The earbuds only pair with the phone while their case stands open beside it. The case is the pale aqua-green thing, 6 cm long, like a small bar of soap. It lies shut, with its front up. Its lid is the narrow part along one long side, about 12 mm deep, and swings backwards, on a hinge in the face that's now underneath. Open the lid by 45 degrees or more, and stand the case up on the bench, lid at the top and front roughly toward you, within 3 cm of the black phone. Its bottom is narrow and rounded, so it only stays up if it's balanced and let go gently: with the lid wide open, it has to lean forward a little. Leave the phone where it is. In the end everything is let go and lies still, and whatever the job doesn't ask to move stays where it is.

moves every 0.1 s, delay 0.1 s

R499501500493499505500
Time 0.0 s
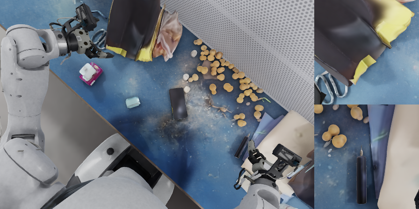C584 R603676231546562564582498443121e531667130 L460665326574556537544501410121e397653230

R497501501486498509500
R499494505486498509496
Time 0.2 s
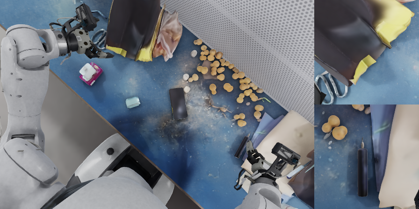C584 R601678230539572557583498444121e535667134 L460665326574556537544501410121e397653230

R498495506486499509495
R496496507485499510494e614448476
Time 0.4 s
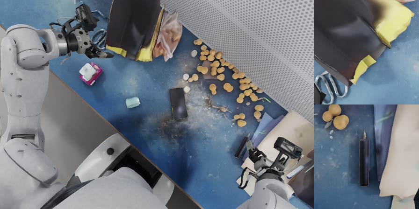C584 R599678231532581550583501445117e547664136 L460665326574556537544501410121e397653230

R498497503483498508500e628420472
R505501493478500506500e607411491
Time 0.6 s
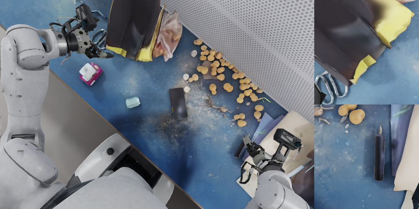C584 R594678235521588544585506447114e568652134 L460665326574556537544501410121e397653230

R510499492479502505500
R501495502483502507494
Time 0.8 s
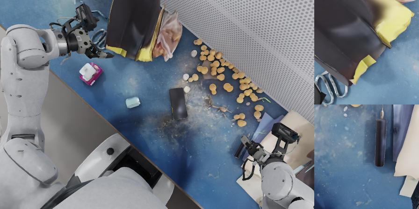C584 R594679233516594529584502446114e584638135 L460665326574556537544501410121e397653230

R494495507485503509494e533443534
R491495510486505510493
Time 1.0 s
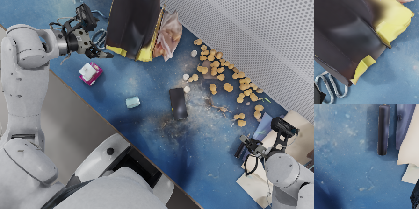C584 R591680234508598517583503444109e591627142 L460665326574556537544501410121e397653230

R490495512487506510500
R481497515489508511494
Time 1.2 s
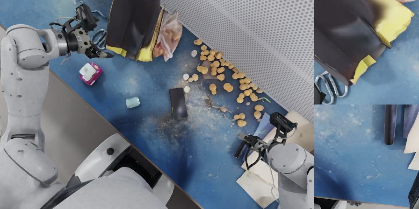C584 R588680235499600507580505440106e594619149 L460665326574556537544501410121e397653230

R478498516490510511500
R474500516492511511494
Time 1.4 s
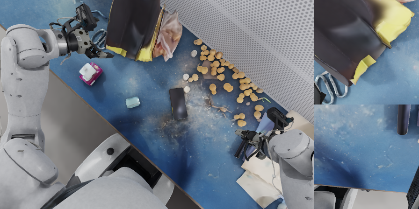C584 R583680238491600500574507434102e594615156 L460665326574556537544501410121e397653230

R472501517494513510500
R468503516496515510494
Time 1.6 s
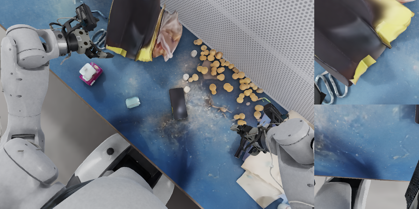C584 R577680241483598497567509426099e593614161 L460665326574556537544501410121e397653230

R467504516497516510495
R480504509498511505500e503438518
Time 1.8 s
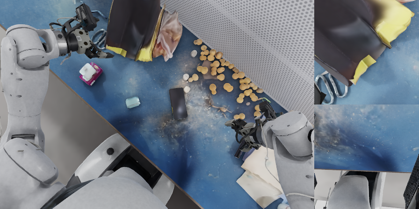C584 R570681245473596497561515422095e593611165 L460665326574556537544501410121e397653230

R484504508497516502500e500432519
R481504511497522503500e496440520
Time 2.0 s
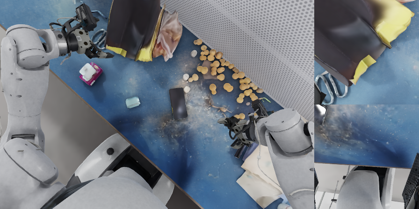C584 R566681247470595498557516419095e593604168 L460665326574556537544501410121e397653230

R486504508498518502500e494455516
R480506509498520502494e495470512
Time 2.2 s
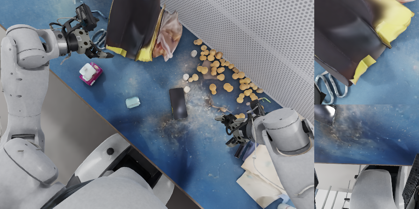C584 R562682249467594501547517414095e592597170 L460665326574556537544501410121e397653230

R475507511499522502494e496487509
R480505506499513501500
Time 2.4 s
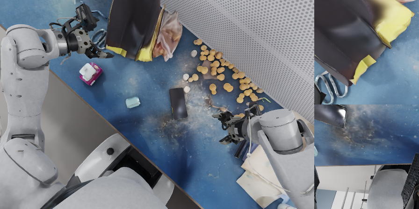C584 R558683252466594507532518407089e592593172 L460665326574556537544501410121e397653230

R478505505499511502500
R471506510501516503500e499505504
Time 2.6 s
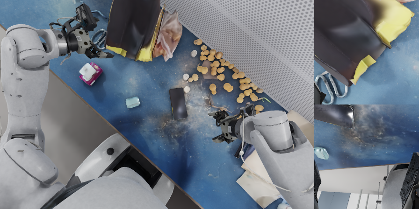C584 R555684253466594509524518405089e592594172 L460665326574556537544501410121e397653230

R477506504500510503500e497495505
R479507503500509501495
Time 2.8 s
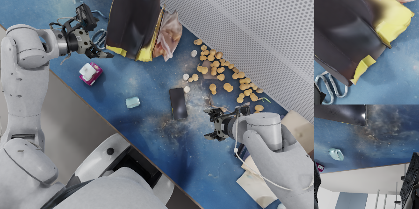C584 R549685254464593512515518403089e591594173 L460665326574556537544501410121e397653230

R474506511501516501495
R477504504500510502500
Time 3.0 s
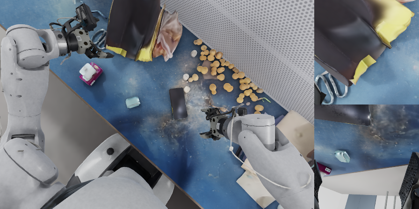C584 R545686257466592518502520402085e591594174 L460665326574556537544501410121e397653230

R476506503500509501500e494496510
R472508510501516501500e493499514
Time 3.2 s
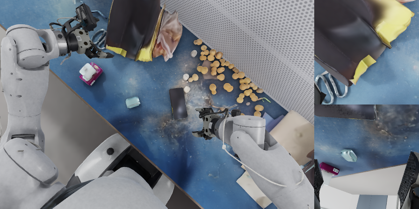C584 R541687258466592521494520402085e590594176 L460665326574556537544501410121e397653230

R477506503500509500500
R476506503499509501500
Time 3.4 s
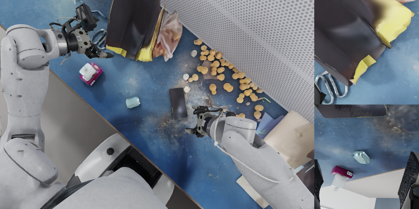C584 R536689259467592524486520403085e589594178 L460665326574556537544501410121e397653230

R471508508500516501500
R475507503500509501500
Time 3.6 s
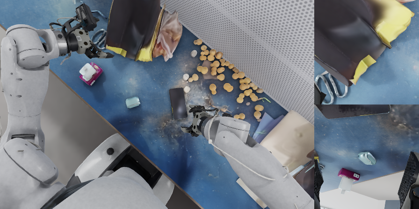C584 R532690261471591528473521406085e587596181 L460665326574556537544501410121e397653230

R474508502499509501500
R472509508499516500500
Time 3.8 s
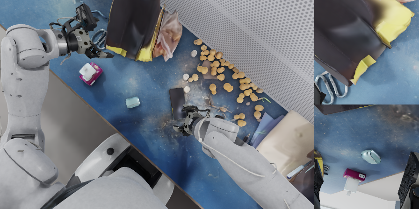C584 R529691262473591530467521408085e585598183 L460665326574556537544501410121e397653230

R473507503499509501500
R472507502498509502500e490521511
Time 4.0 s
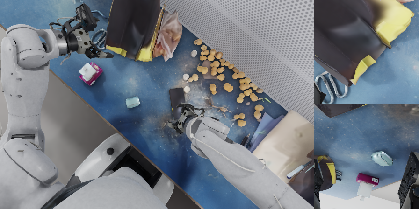C584 R523693262474591531460519411085e584601186 L460665326574556537544501410121e397653230

R471509507498516501500e486528514
R472508503499510502500
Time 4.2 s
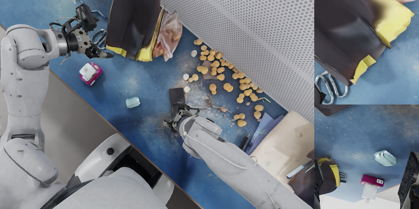C584 R519695264479592534448519416085e581605188 L460665326574556537544501410121e397653230

R472508503499510502500
R471510507498516502500
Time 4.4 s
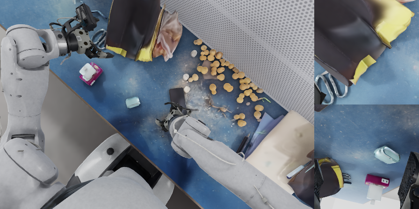C584 R515696265481592535442518421085e578609191 L460665326574556537544501410121e397653230

R472508503498509502500e483526509
R473509503498509502500e482529507
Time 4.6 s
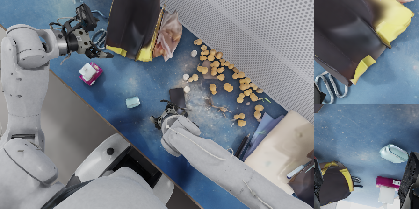C584 R509698265483592535436517425085e575613194 L460665326574556537544501410121e397653230

R470512506497516504500
R473509503498511503500
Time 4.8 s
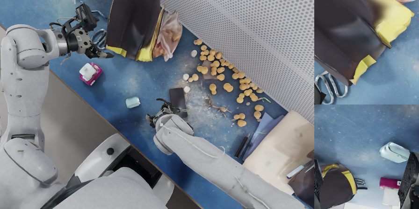C584 R505700267485592536427514433085e571618195 L460665326574556537544501410121e397653230

R472509503498510503500
R470511505497515503500e471527507
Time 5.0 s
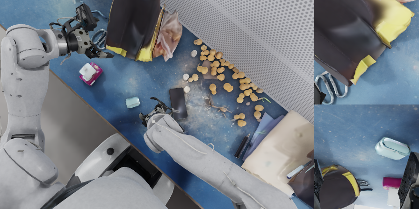C584 R500702267486592536422512439085e566622198 L460665326574556537544501410121e397653230

R473509502497510503500e476525504
R472509501497509505500
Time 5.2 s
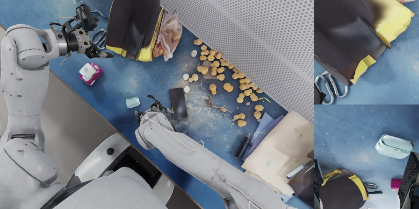C584 R494704267487593535417509445085e561626199 L460665326574556537544501410121e397653230

R476510505498512504500
R473509503498511504500
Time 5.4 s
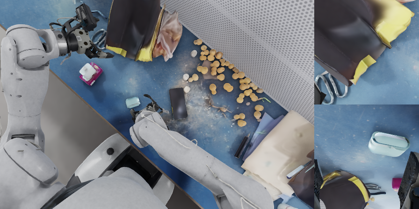C584 R490706268488593535412506453085e556630199 L460665326574556537544501410121e397653230

R483505501499506502500
R487504501499505502500
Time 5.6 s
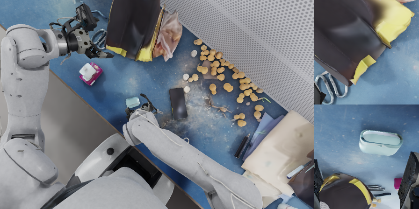C584 R486707268488593534410504457085e553631200 L460665326574556537544501410121e397653230

R489505502499506502500e487513498
R487505502499505503500e486514497
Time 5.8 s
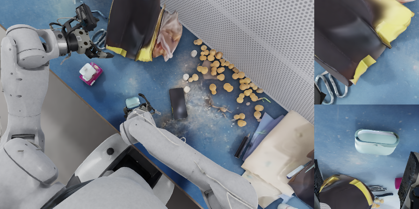C584 R485708269489593535408503461085e550633200 L460665326574556537544501410121e397653230

R488505500499505503500
R491504501499504502500
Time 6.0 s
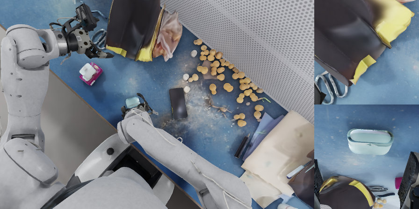C584 R482709269488593534407501464085e548635200 L460665326574556537544501410121e397653230

R492503501499503501500
R493502501499503501500
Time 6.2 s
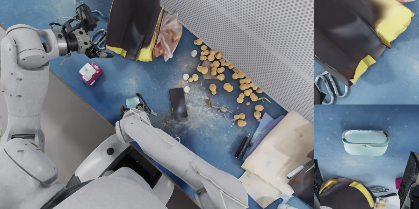C584 R481710269488593534406500467085e546636200 L460665326574556537544501410121e397653230

R492502501500503502500
R493502501500503502500
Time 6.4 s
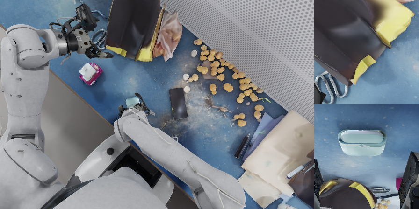C584 R479710269488593534405499468085e545637200 L460665326574556537544501410121e397653230

R496502500
Re496505498
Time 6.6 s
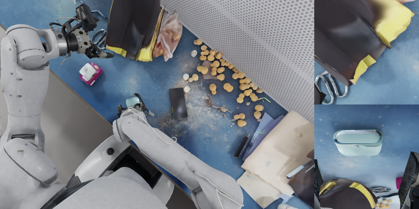C584 R478710269487593534405498470085e544638200 L460665326574556537544501410121e397653230

Re497505498
hold
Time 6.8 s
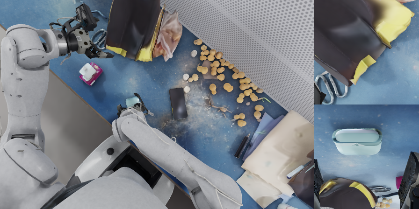C584 R478710269487593534405498470085e544638199 L460665326574556537544501410121e397653230

hold
hold
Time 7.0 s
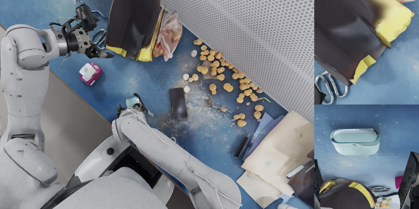C584 R478710269487593534405498470085e544639199 L460665326574556537544501410121e397653230

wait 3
R503508502500499500495
R505514504500498500495
R506515503499499499492
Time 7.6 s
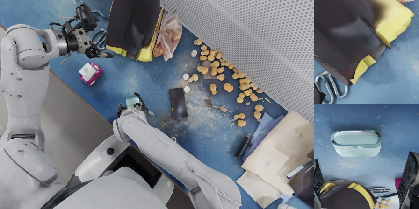C584 R479713270487593534405498468080e543639199 L460665326574556537544501410121e397653230

R503512502499500499493
R500510503
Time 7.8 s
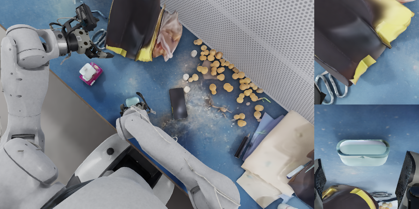C584 R481716271488593533405499468075e543640198 L460665326574556537544501410121e397653230

R498508502
R498506501e495507496
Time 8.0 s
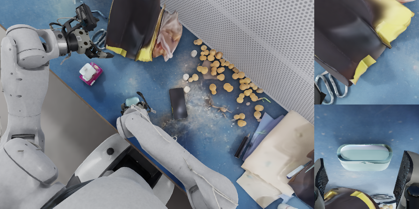C584 R481717271488593533405499469074e542641198 L460665326574556537544501410121e397653230

R497505502e495507496
R497506501
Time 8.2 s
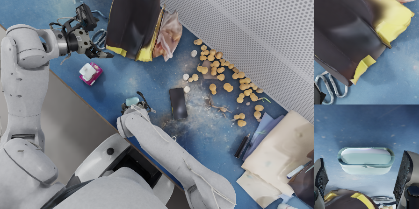C584 R480719272488593533405499468074e541642198 L460665326574556537544501410121e397653230

R497506502
R498505502
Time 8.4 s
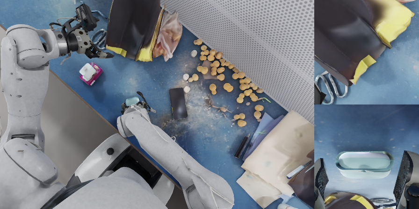C584 R480720272488594533405499468074e540642197 L460665326574556537544501410121e397653230

R498502501501499500495
R498501500501499500495
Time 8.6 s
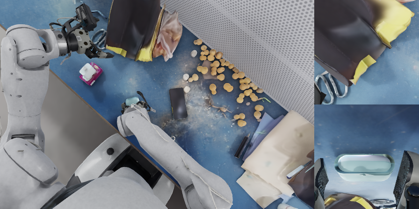C584 R480720272487593534405499468072e539642197 L460665326574556537544501410121e397653230

R498500500500500500492
R499500500500500500492
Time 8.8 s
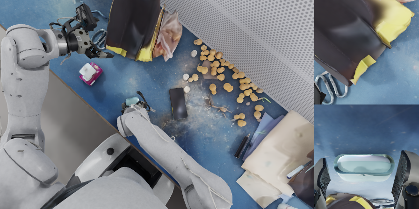C584 R480721272487593534405499468068e539642197 L460665326574556537544501410121e397653230

R499499500500500500492
R499499500500500501492
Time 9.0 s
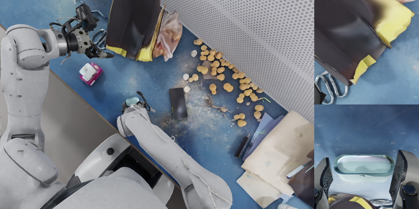C584 R480721272487593534405499468062e539642197 L460665326574556537544501410121e397653230

R499499500500500501492
R499500500500500500492
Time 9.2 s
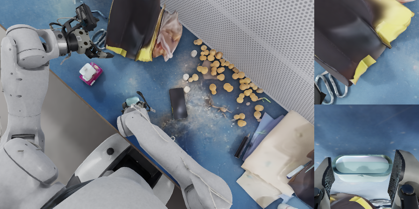C584 R480721272487593534405498468060e539642197 L460665326574556537544501410121e397653230

R499500500500500500495
R499500500500500500495
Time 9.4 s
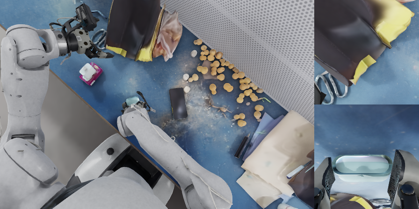C584 R480720272487593534405498468060e539642197 L460665326574556537544501410121e397653230

R500500500500500500506
hold
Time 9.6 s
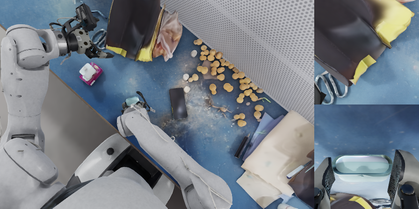C584 R480720272487593534405498468060e539642197 L460665326574556537544501410121e397653230

hold
hold
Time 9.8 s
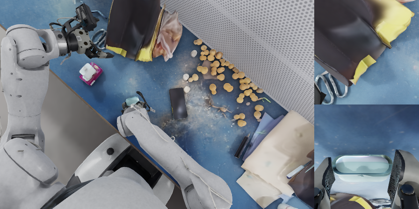C584 R480720272487593534405498468060e539642197 L460665326574556537544501410121e397653230

R500494500
R500488500
R500483501
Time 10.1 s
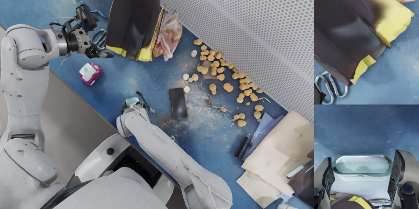C584 R479719272487593533405498468060e540642197 L460665326574556537544501410121e397653230

R502483502
R502483501501498500500
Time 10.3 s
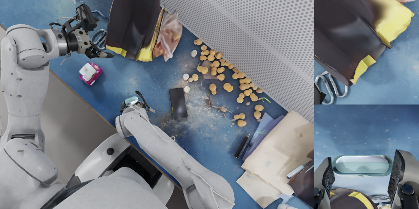C584 R479715272487593533405498468060e541641198 L460665326574556537544501410121e397653230

R503483501501495500500
R506484500500491500500
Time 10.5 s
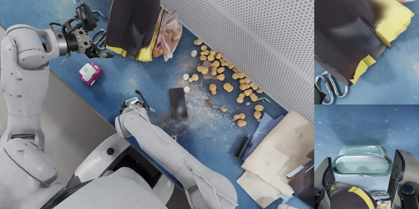C584 R479712272486593533406498465060e543640199 L460665326574556537544501410121e397653230

R508485500500488500500e513497498
R511488500501485499500e515498496
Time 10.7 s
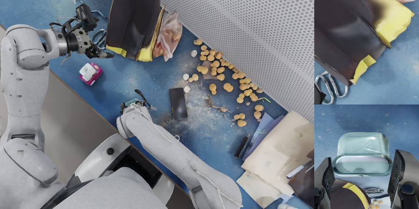C584 R481709272483593531410498456060e545639198 L460665326574556537544501410121e397653230

R511491498501484500500
R514493497501483499500
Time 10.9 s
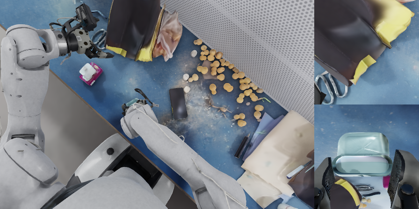C584 R482708271479593529417498445060e548638198 L460665326574556537544501410121e397653230

R515494498501483499500
R515496498501483499500
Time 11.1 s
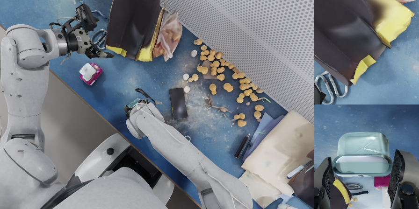C584 R484707271475593527424499435060e552636197 L460665326574556537544501410121e397653230

R516498497502484498500
R517499496502484498500e514497494
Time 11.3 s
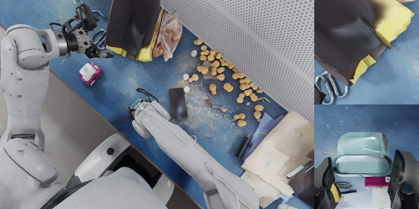C584 R487706270473593524433500426060e555635197 L460665326574556537544501410121e397653230

R517499496502483498500e513498494
R516499496502483499500
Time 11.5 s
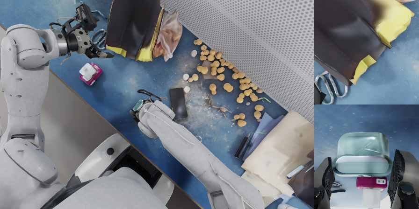C584 R489706269471593522443502418060e557634196 L460665326574556537544501410121e397653230

R516499496502483499500
R518499496502484499500
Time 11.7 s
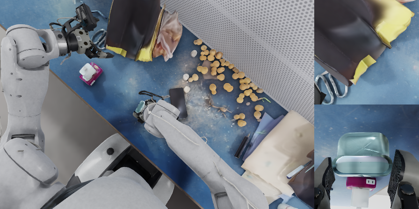C584 R492706268468593519455503411060e560633195 L460665326574556537544501410121e397653230

R519499496502484499500
R519500496502483499500
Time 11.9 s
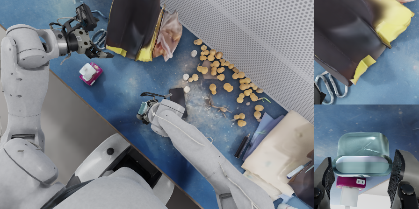C584 R494706267466593516466504406060e563631195 L460665326574556537544501410121e397653230

R519500496502483499500
R520500497502484498500
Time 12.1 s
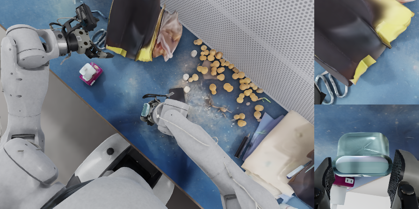C584 R497706266464593513479505402060e565630194 L460665326574556537544501410121e397653230

R520500497502484499500
R519500496501484499500
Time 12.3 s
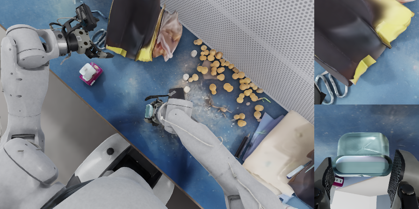C584 R500706266463592510492507401060e566628194 L460665326574556537544501410121e397653230

R520501496501484499500
R519500496501483499500
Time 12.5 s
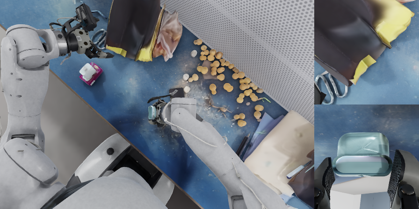C584 R503706264462593505504508400060e567627194 L460665326574556537544501410121e397653230

R519500496501483499500e505477507
R518500497501483500500e503461516
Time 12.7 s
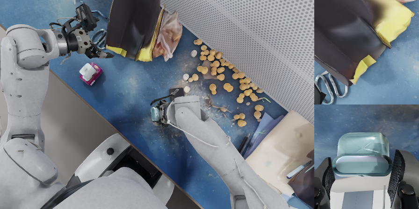C584 R505706263461592501517508402060e568623195 L460665326574556537544501410121e397653230

R521500497500482498500
R522500497500482497500
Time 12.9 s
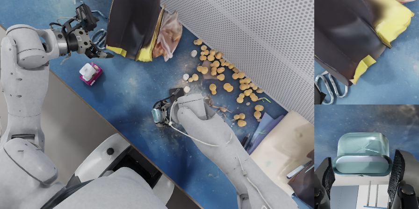C584 R508706262461592496530508405060e568616198 L460665326574556537544501410121e397653230

R519501497500482497500
R517501497499482497500e485476516
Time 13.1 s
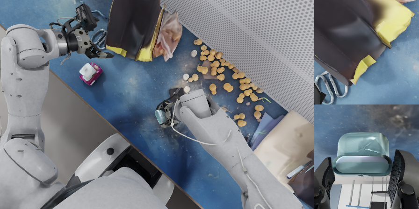C584 R511707261462592491542508410060e566611201 L460665326574556537544501410121e397653230

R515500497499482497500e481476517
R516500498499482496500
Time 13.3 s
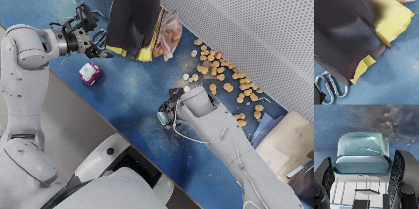C584 R513707260464592485554507416059e563607204 L460665326574556537544501410121e397653230

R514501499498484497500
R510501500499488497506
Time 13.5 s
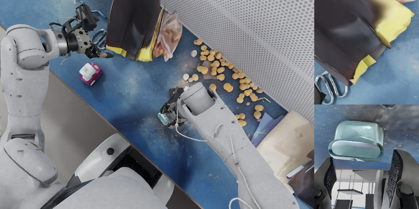C584 R515707259468592479564505423056e560604206 L460665326574556537544501410121e397653230

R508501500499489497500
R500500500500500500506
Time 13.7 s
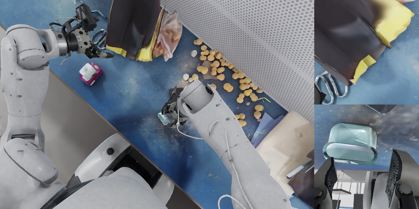C584 R516708258471593476570503428053e557604208 L460665326574556537544501410121e397653230

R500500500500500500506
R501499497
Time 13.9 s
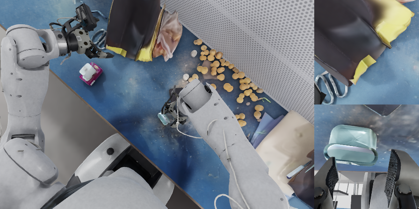C584 R516707258470592476569504427051e557604208 L460665326574556537544501410121e397653230

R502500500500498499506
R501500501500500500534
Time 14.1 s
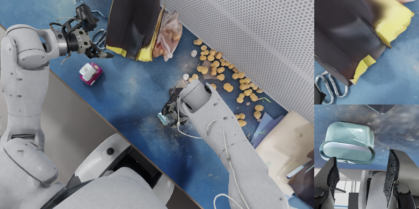C584 R516708258471592476570503429049e556604208 L460665326574556537544501410121e397653230

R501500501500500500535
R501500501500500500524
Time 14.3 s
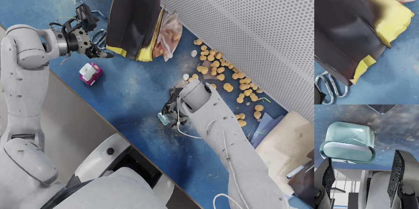C584 R516708258471592476570503428078e556604208 L460665326574556537544501410121e397653230

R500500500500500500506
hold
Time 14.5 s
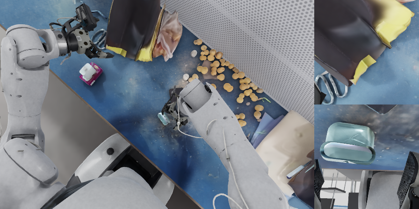C584 R516708258471592476570503428083e556604208 L460665326574556537544501410121e397653230

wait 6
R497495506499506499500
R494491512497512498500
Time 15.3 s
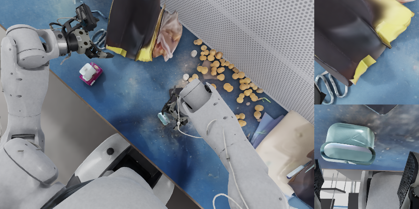C584 R516707259471592476567502426083e556604208 L460665326574556537544501410121e397653230

R493498510497511498500
R492508504498508499500
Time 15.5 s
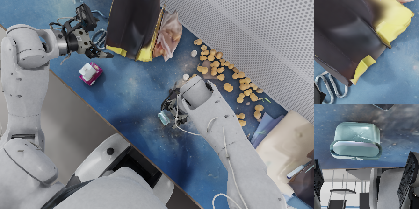C584 R515706261470593476560499420083e555605209 L460665326574556537544501410121e397653230

R493513499499504500495
R494511498500501500495e493502503
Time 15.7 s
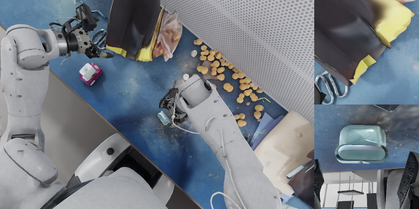C584 R514709261470592476558498418082e554607209 L460665326574556537544501410121e397653230

R496509498500500500492e492498504
R501505499500499499495
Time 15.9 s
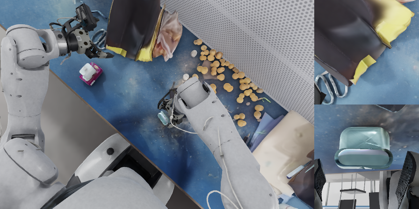C584 R512711260469592476558498418077e553607209 L460665326574556537544501410121e397653230

R501504501
R499505501
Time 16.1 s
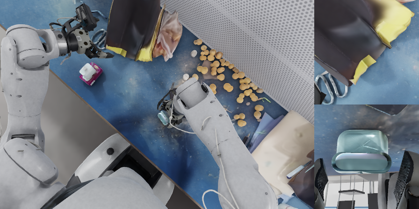C584 R513711260469592476558498418075e552607210 L460665326574556537544501410121e397653230

R498507499
R498507498
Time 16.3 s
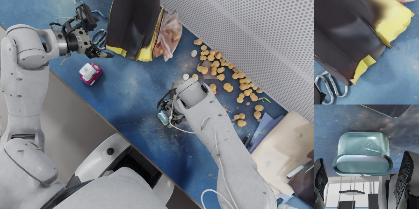C584 R512712260469592476558498418075e552608210 L460665326574556537544501410121e397653230

R499505499
R499502500500500499495e496496502
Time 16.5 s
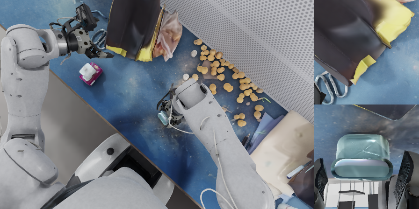C584 R512713260469592476558498418075e551608210 L460665326574556537544501410121e397653230

R500501501501500499495e496495502
R502500502501500499492
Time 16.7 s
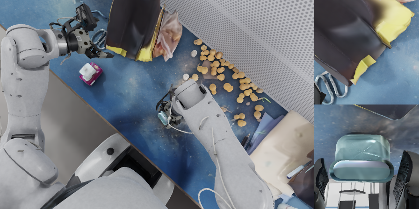C584 R511714260469592477557498418071e551608210 L460665326574556537544501410121e397653230

R501499500500500500492
R501500500500500500492
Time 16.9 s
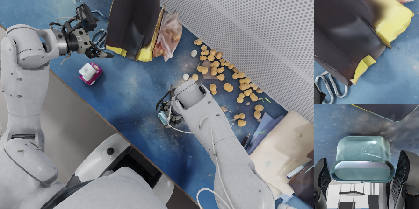C584 R511714260470592477558498418065e550608210 L460665326574556537544501410121e397653230

R501500501500500500492
R501500501500500500495
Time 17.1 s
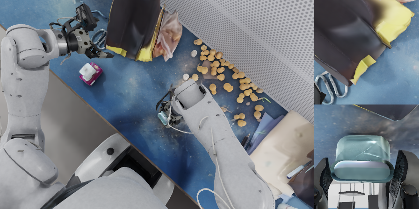C584 R512714260469592476558498418064e550608210 L460665326574556537544501410121e397653230

R500500501500500500495
R499500500500500500506
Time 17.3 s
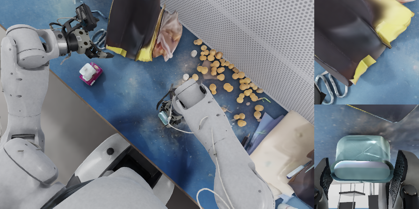C584 R512714260470592477558498418064e550608210 L460665326574556537544501410121e397653230

hold
hold
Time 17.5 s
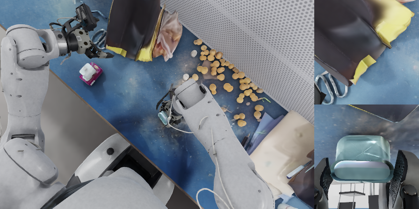C584 R512714260470592477557498418064e550608210 L460665326574556537544501410121e397653230

hold
R503496498500496500500
R507492497500492500500
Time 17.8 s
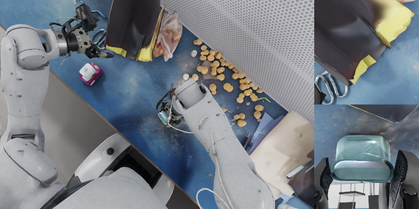C584 R512713259470592476559498419064e550607210 L460665326574556537544501410121e397653230

R511493498501489499500
R511496498501489499500
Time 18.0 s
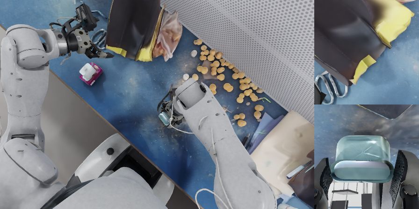C584 R514712259472592474565499424064e550605211 L460665326574556537544501410121e397653230

R509498498500491499500
R506498501500495499500
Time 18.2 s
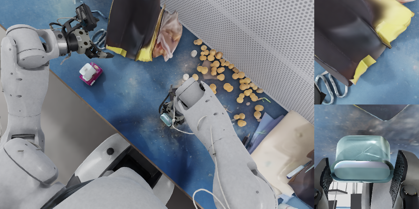C584 R515711258474592472571499429064e549605211 L460665326574556537544501410121e397653230

R506499501501495499500
R507500500501494499500
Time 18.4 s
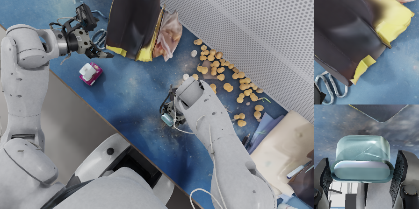C584 R516711258475592471573499432064e548604211 L460665326574556537544501410121e397653230

R509501499500493499500
R508501499500492499500
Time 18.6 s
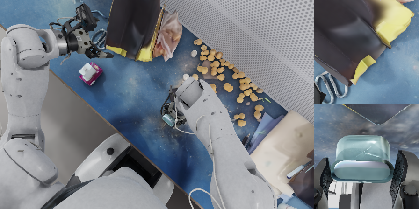C584 R517711257477592470576498435064e547604212 L460665326574556537544501410121e397653230

R505501500501496499500e503503499
Re505503498
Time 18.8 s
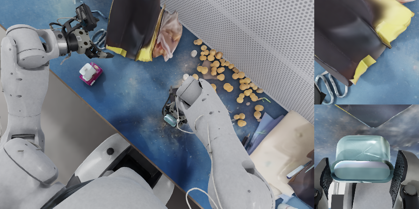C584 R519711257479593470579498439064e547604212 L460665326574556537544501410121e397653230

hold
hold
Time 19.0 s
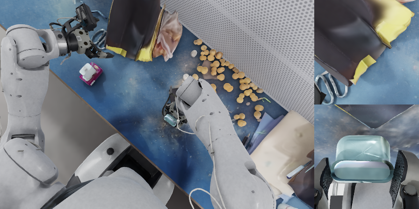C584 R518711257478593470579498438064e548605211 L460665326574556537544501410121e397653230

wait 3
R499502499
R499503498500499499500
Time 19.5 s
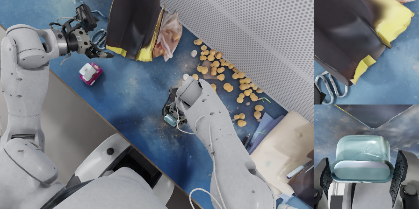C584 R518712257479593470579498438064e548605211 L460665326574556537544501410121e397653230

R499504498
R499504499
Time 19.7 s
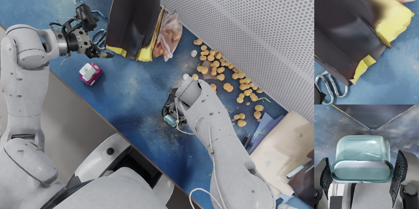C584 R518712257479593470579498439064e548605211 L460665326574556537544501410121e397653230

R499504500
R500503501e505506498
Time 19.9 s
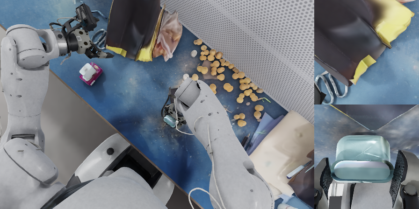C584 R518713256479593469579498439064e548606211 L460665326574556537544501410121e397653230

Re505505498
hold
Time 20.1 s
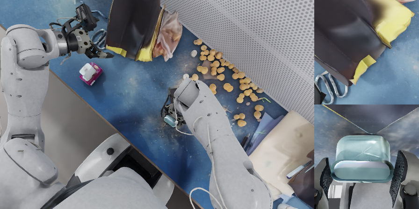C584 R518714257480593470579497439064e548607211 L460665326574556537544501410121e397653230

hold
hold
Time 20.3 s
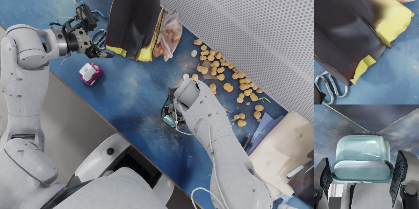C584 R518714257480593470579497439064e548607211 L460665326574556537544501410121e397653230

R501500501501500501515
R501500500500500501515
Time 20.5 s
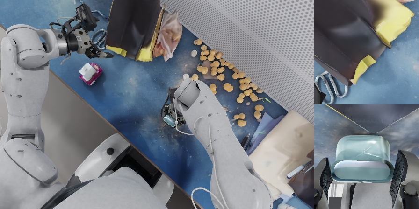C584 R518714257479593470579498439068e549607211 L460665326574556537544501410121e397653230

R500499500500500500511
hold
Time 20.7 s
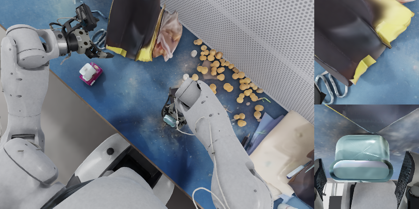C584 R518714257479593470579498439079e549607211 L460665326574556537544501410121e397653230

hold
hold
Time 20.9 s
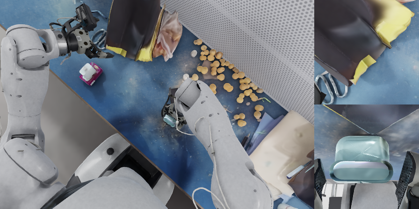C584 R518714257479593470579498439079e549607211 L460665326574556537544501410121e397653230

hold
R501494502500500500505
R503489504500500500505
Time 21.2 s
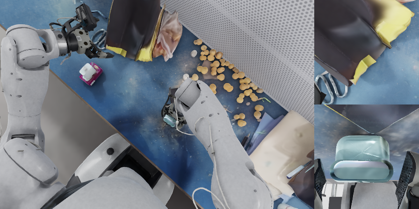C584 R518713257479593470579498439081e549607211 L460665326574556537544501410121e397653230

R507480508
R509473511
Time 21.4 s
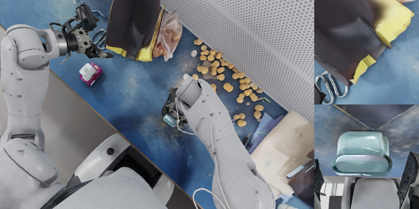C584 R519709258479593469579498439083e549604211 L460665326574556537544501410121e397653230

R513471517
R516472521e498495501
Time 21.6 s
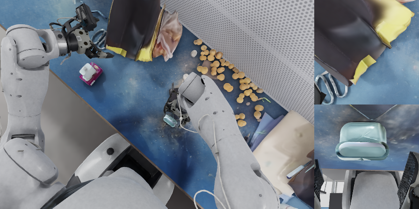C584 R521703260478593469579498439083e549602211 L460665326574556537544501410121e397653230

R512484514e500500500
R502495506
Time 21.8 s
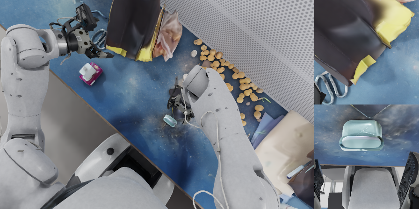C584 R524699264480593470580498439083e549601211 L460665326574556537544501410121e397653230

hold
hold
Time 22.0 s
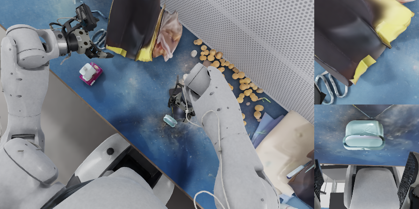C584 R524699264479593470580498439083e549601211 L460665326574556537544501410121e397653230

hold
hold
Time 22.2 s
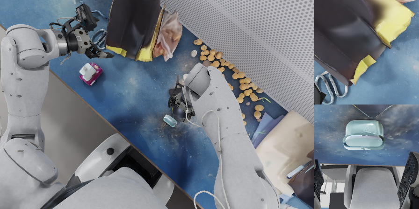C584 R523699264479593470579498439083e549601211 L460665326574556537544501410121e397653230

hold
hold
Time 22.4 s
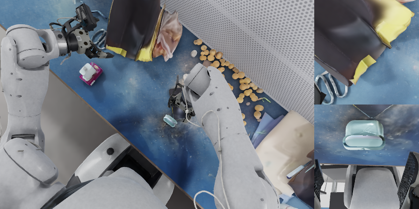C584 R523699264479593470579498439083e549601211 L460665326574556537544501410121e397653230

hold
hold
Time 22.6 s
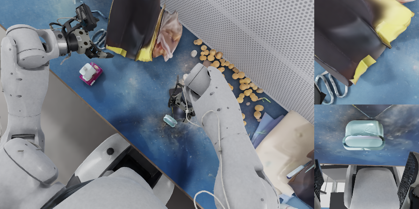C584 R524699264479593470579498439083e549602211 L460665326574556537544501410121e397653230

hold
hold
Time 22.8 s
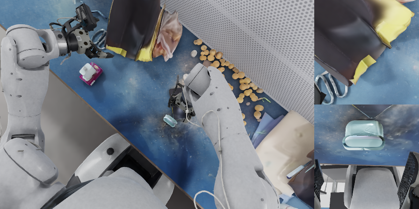C584 R524699264479593470579498439083e549602211 L460665326574556537544501410121e397653230

hold
hold
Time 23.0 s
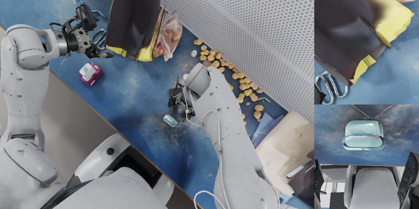C584 R524699264479593470579498439083e549602211 L460665326574556537544501410121e397653230

done
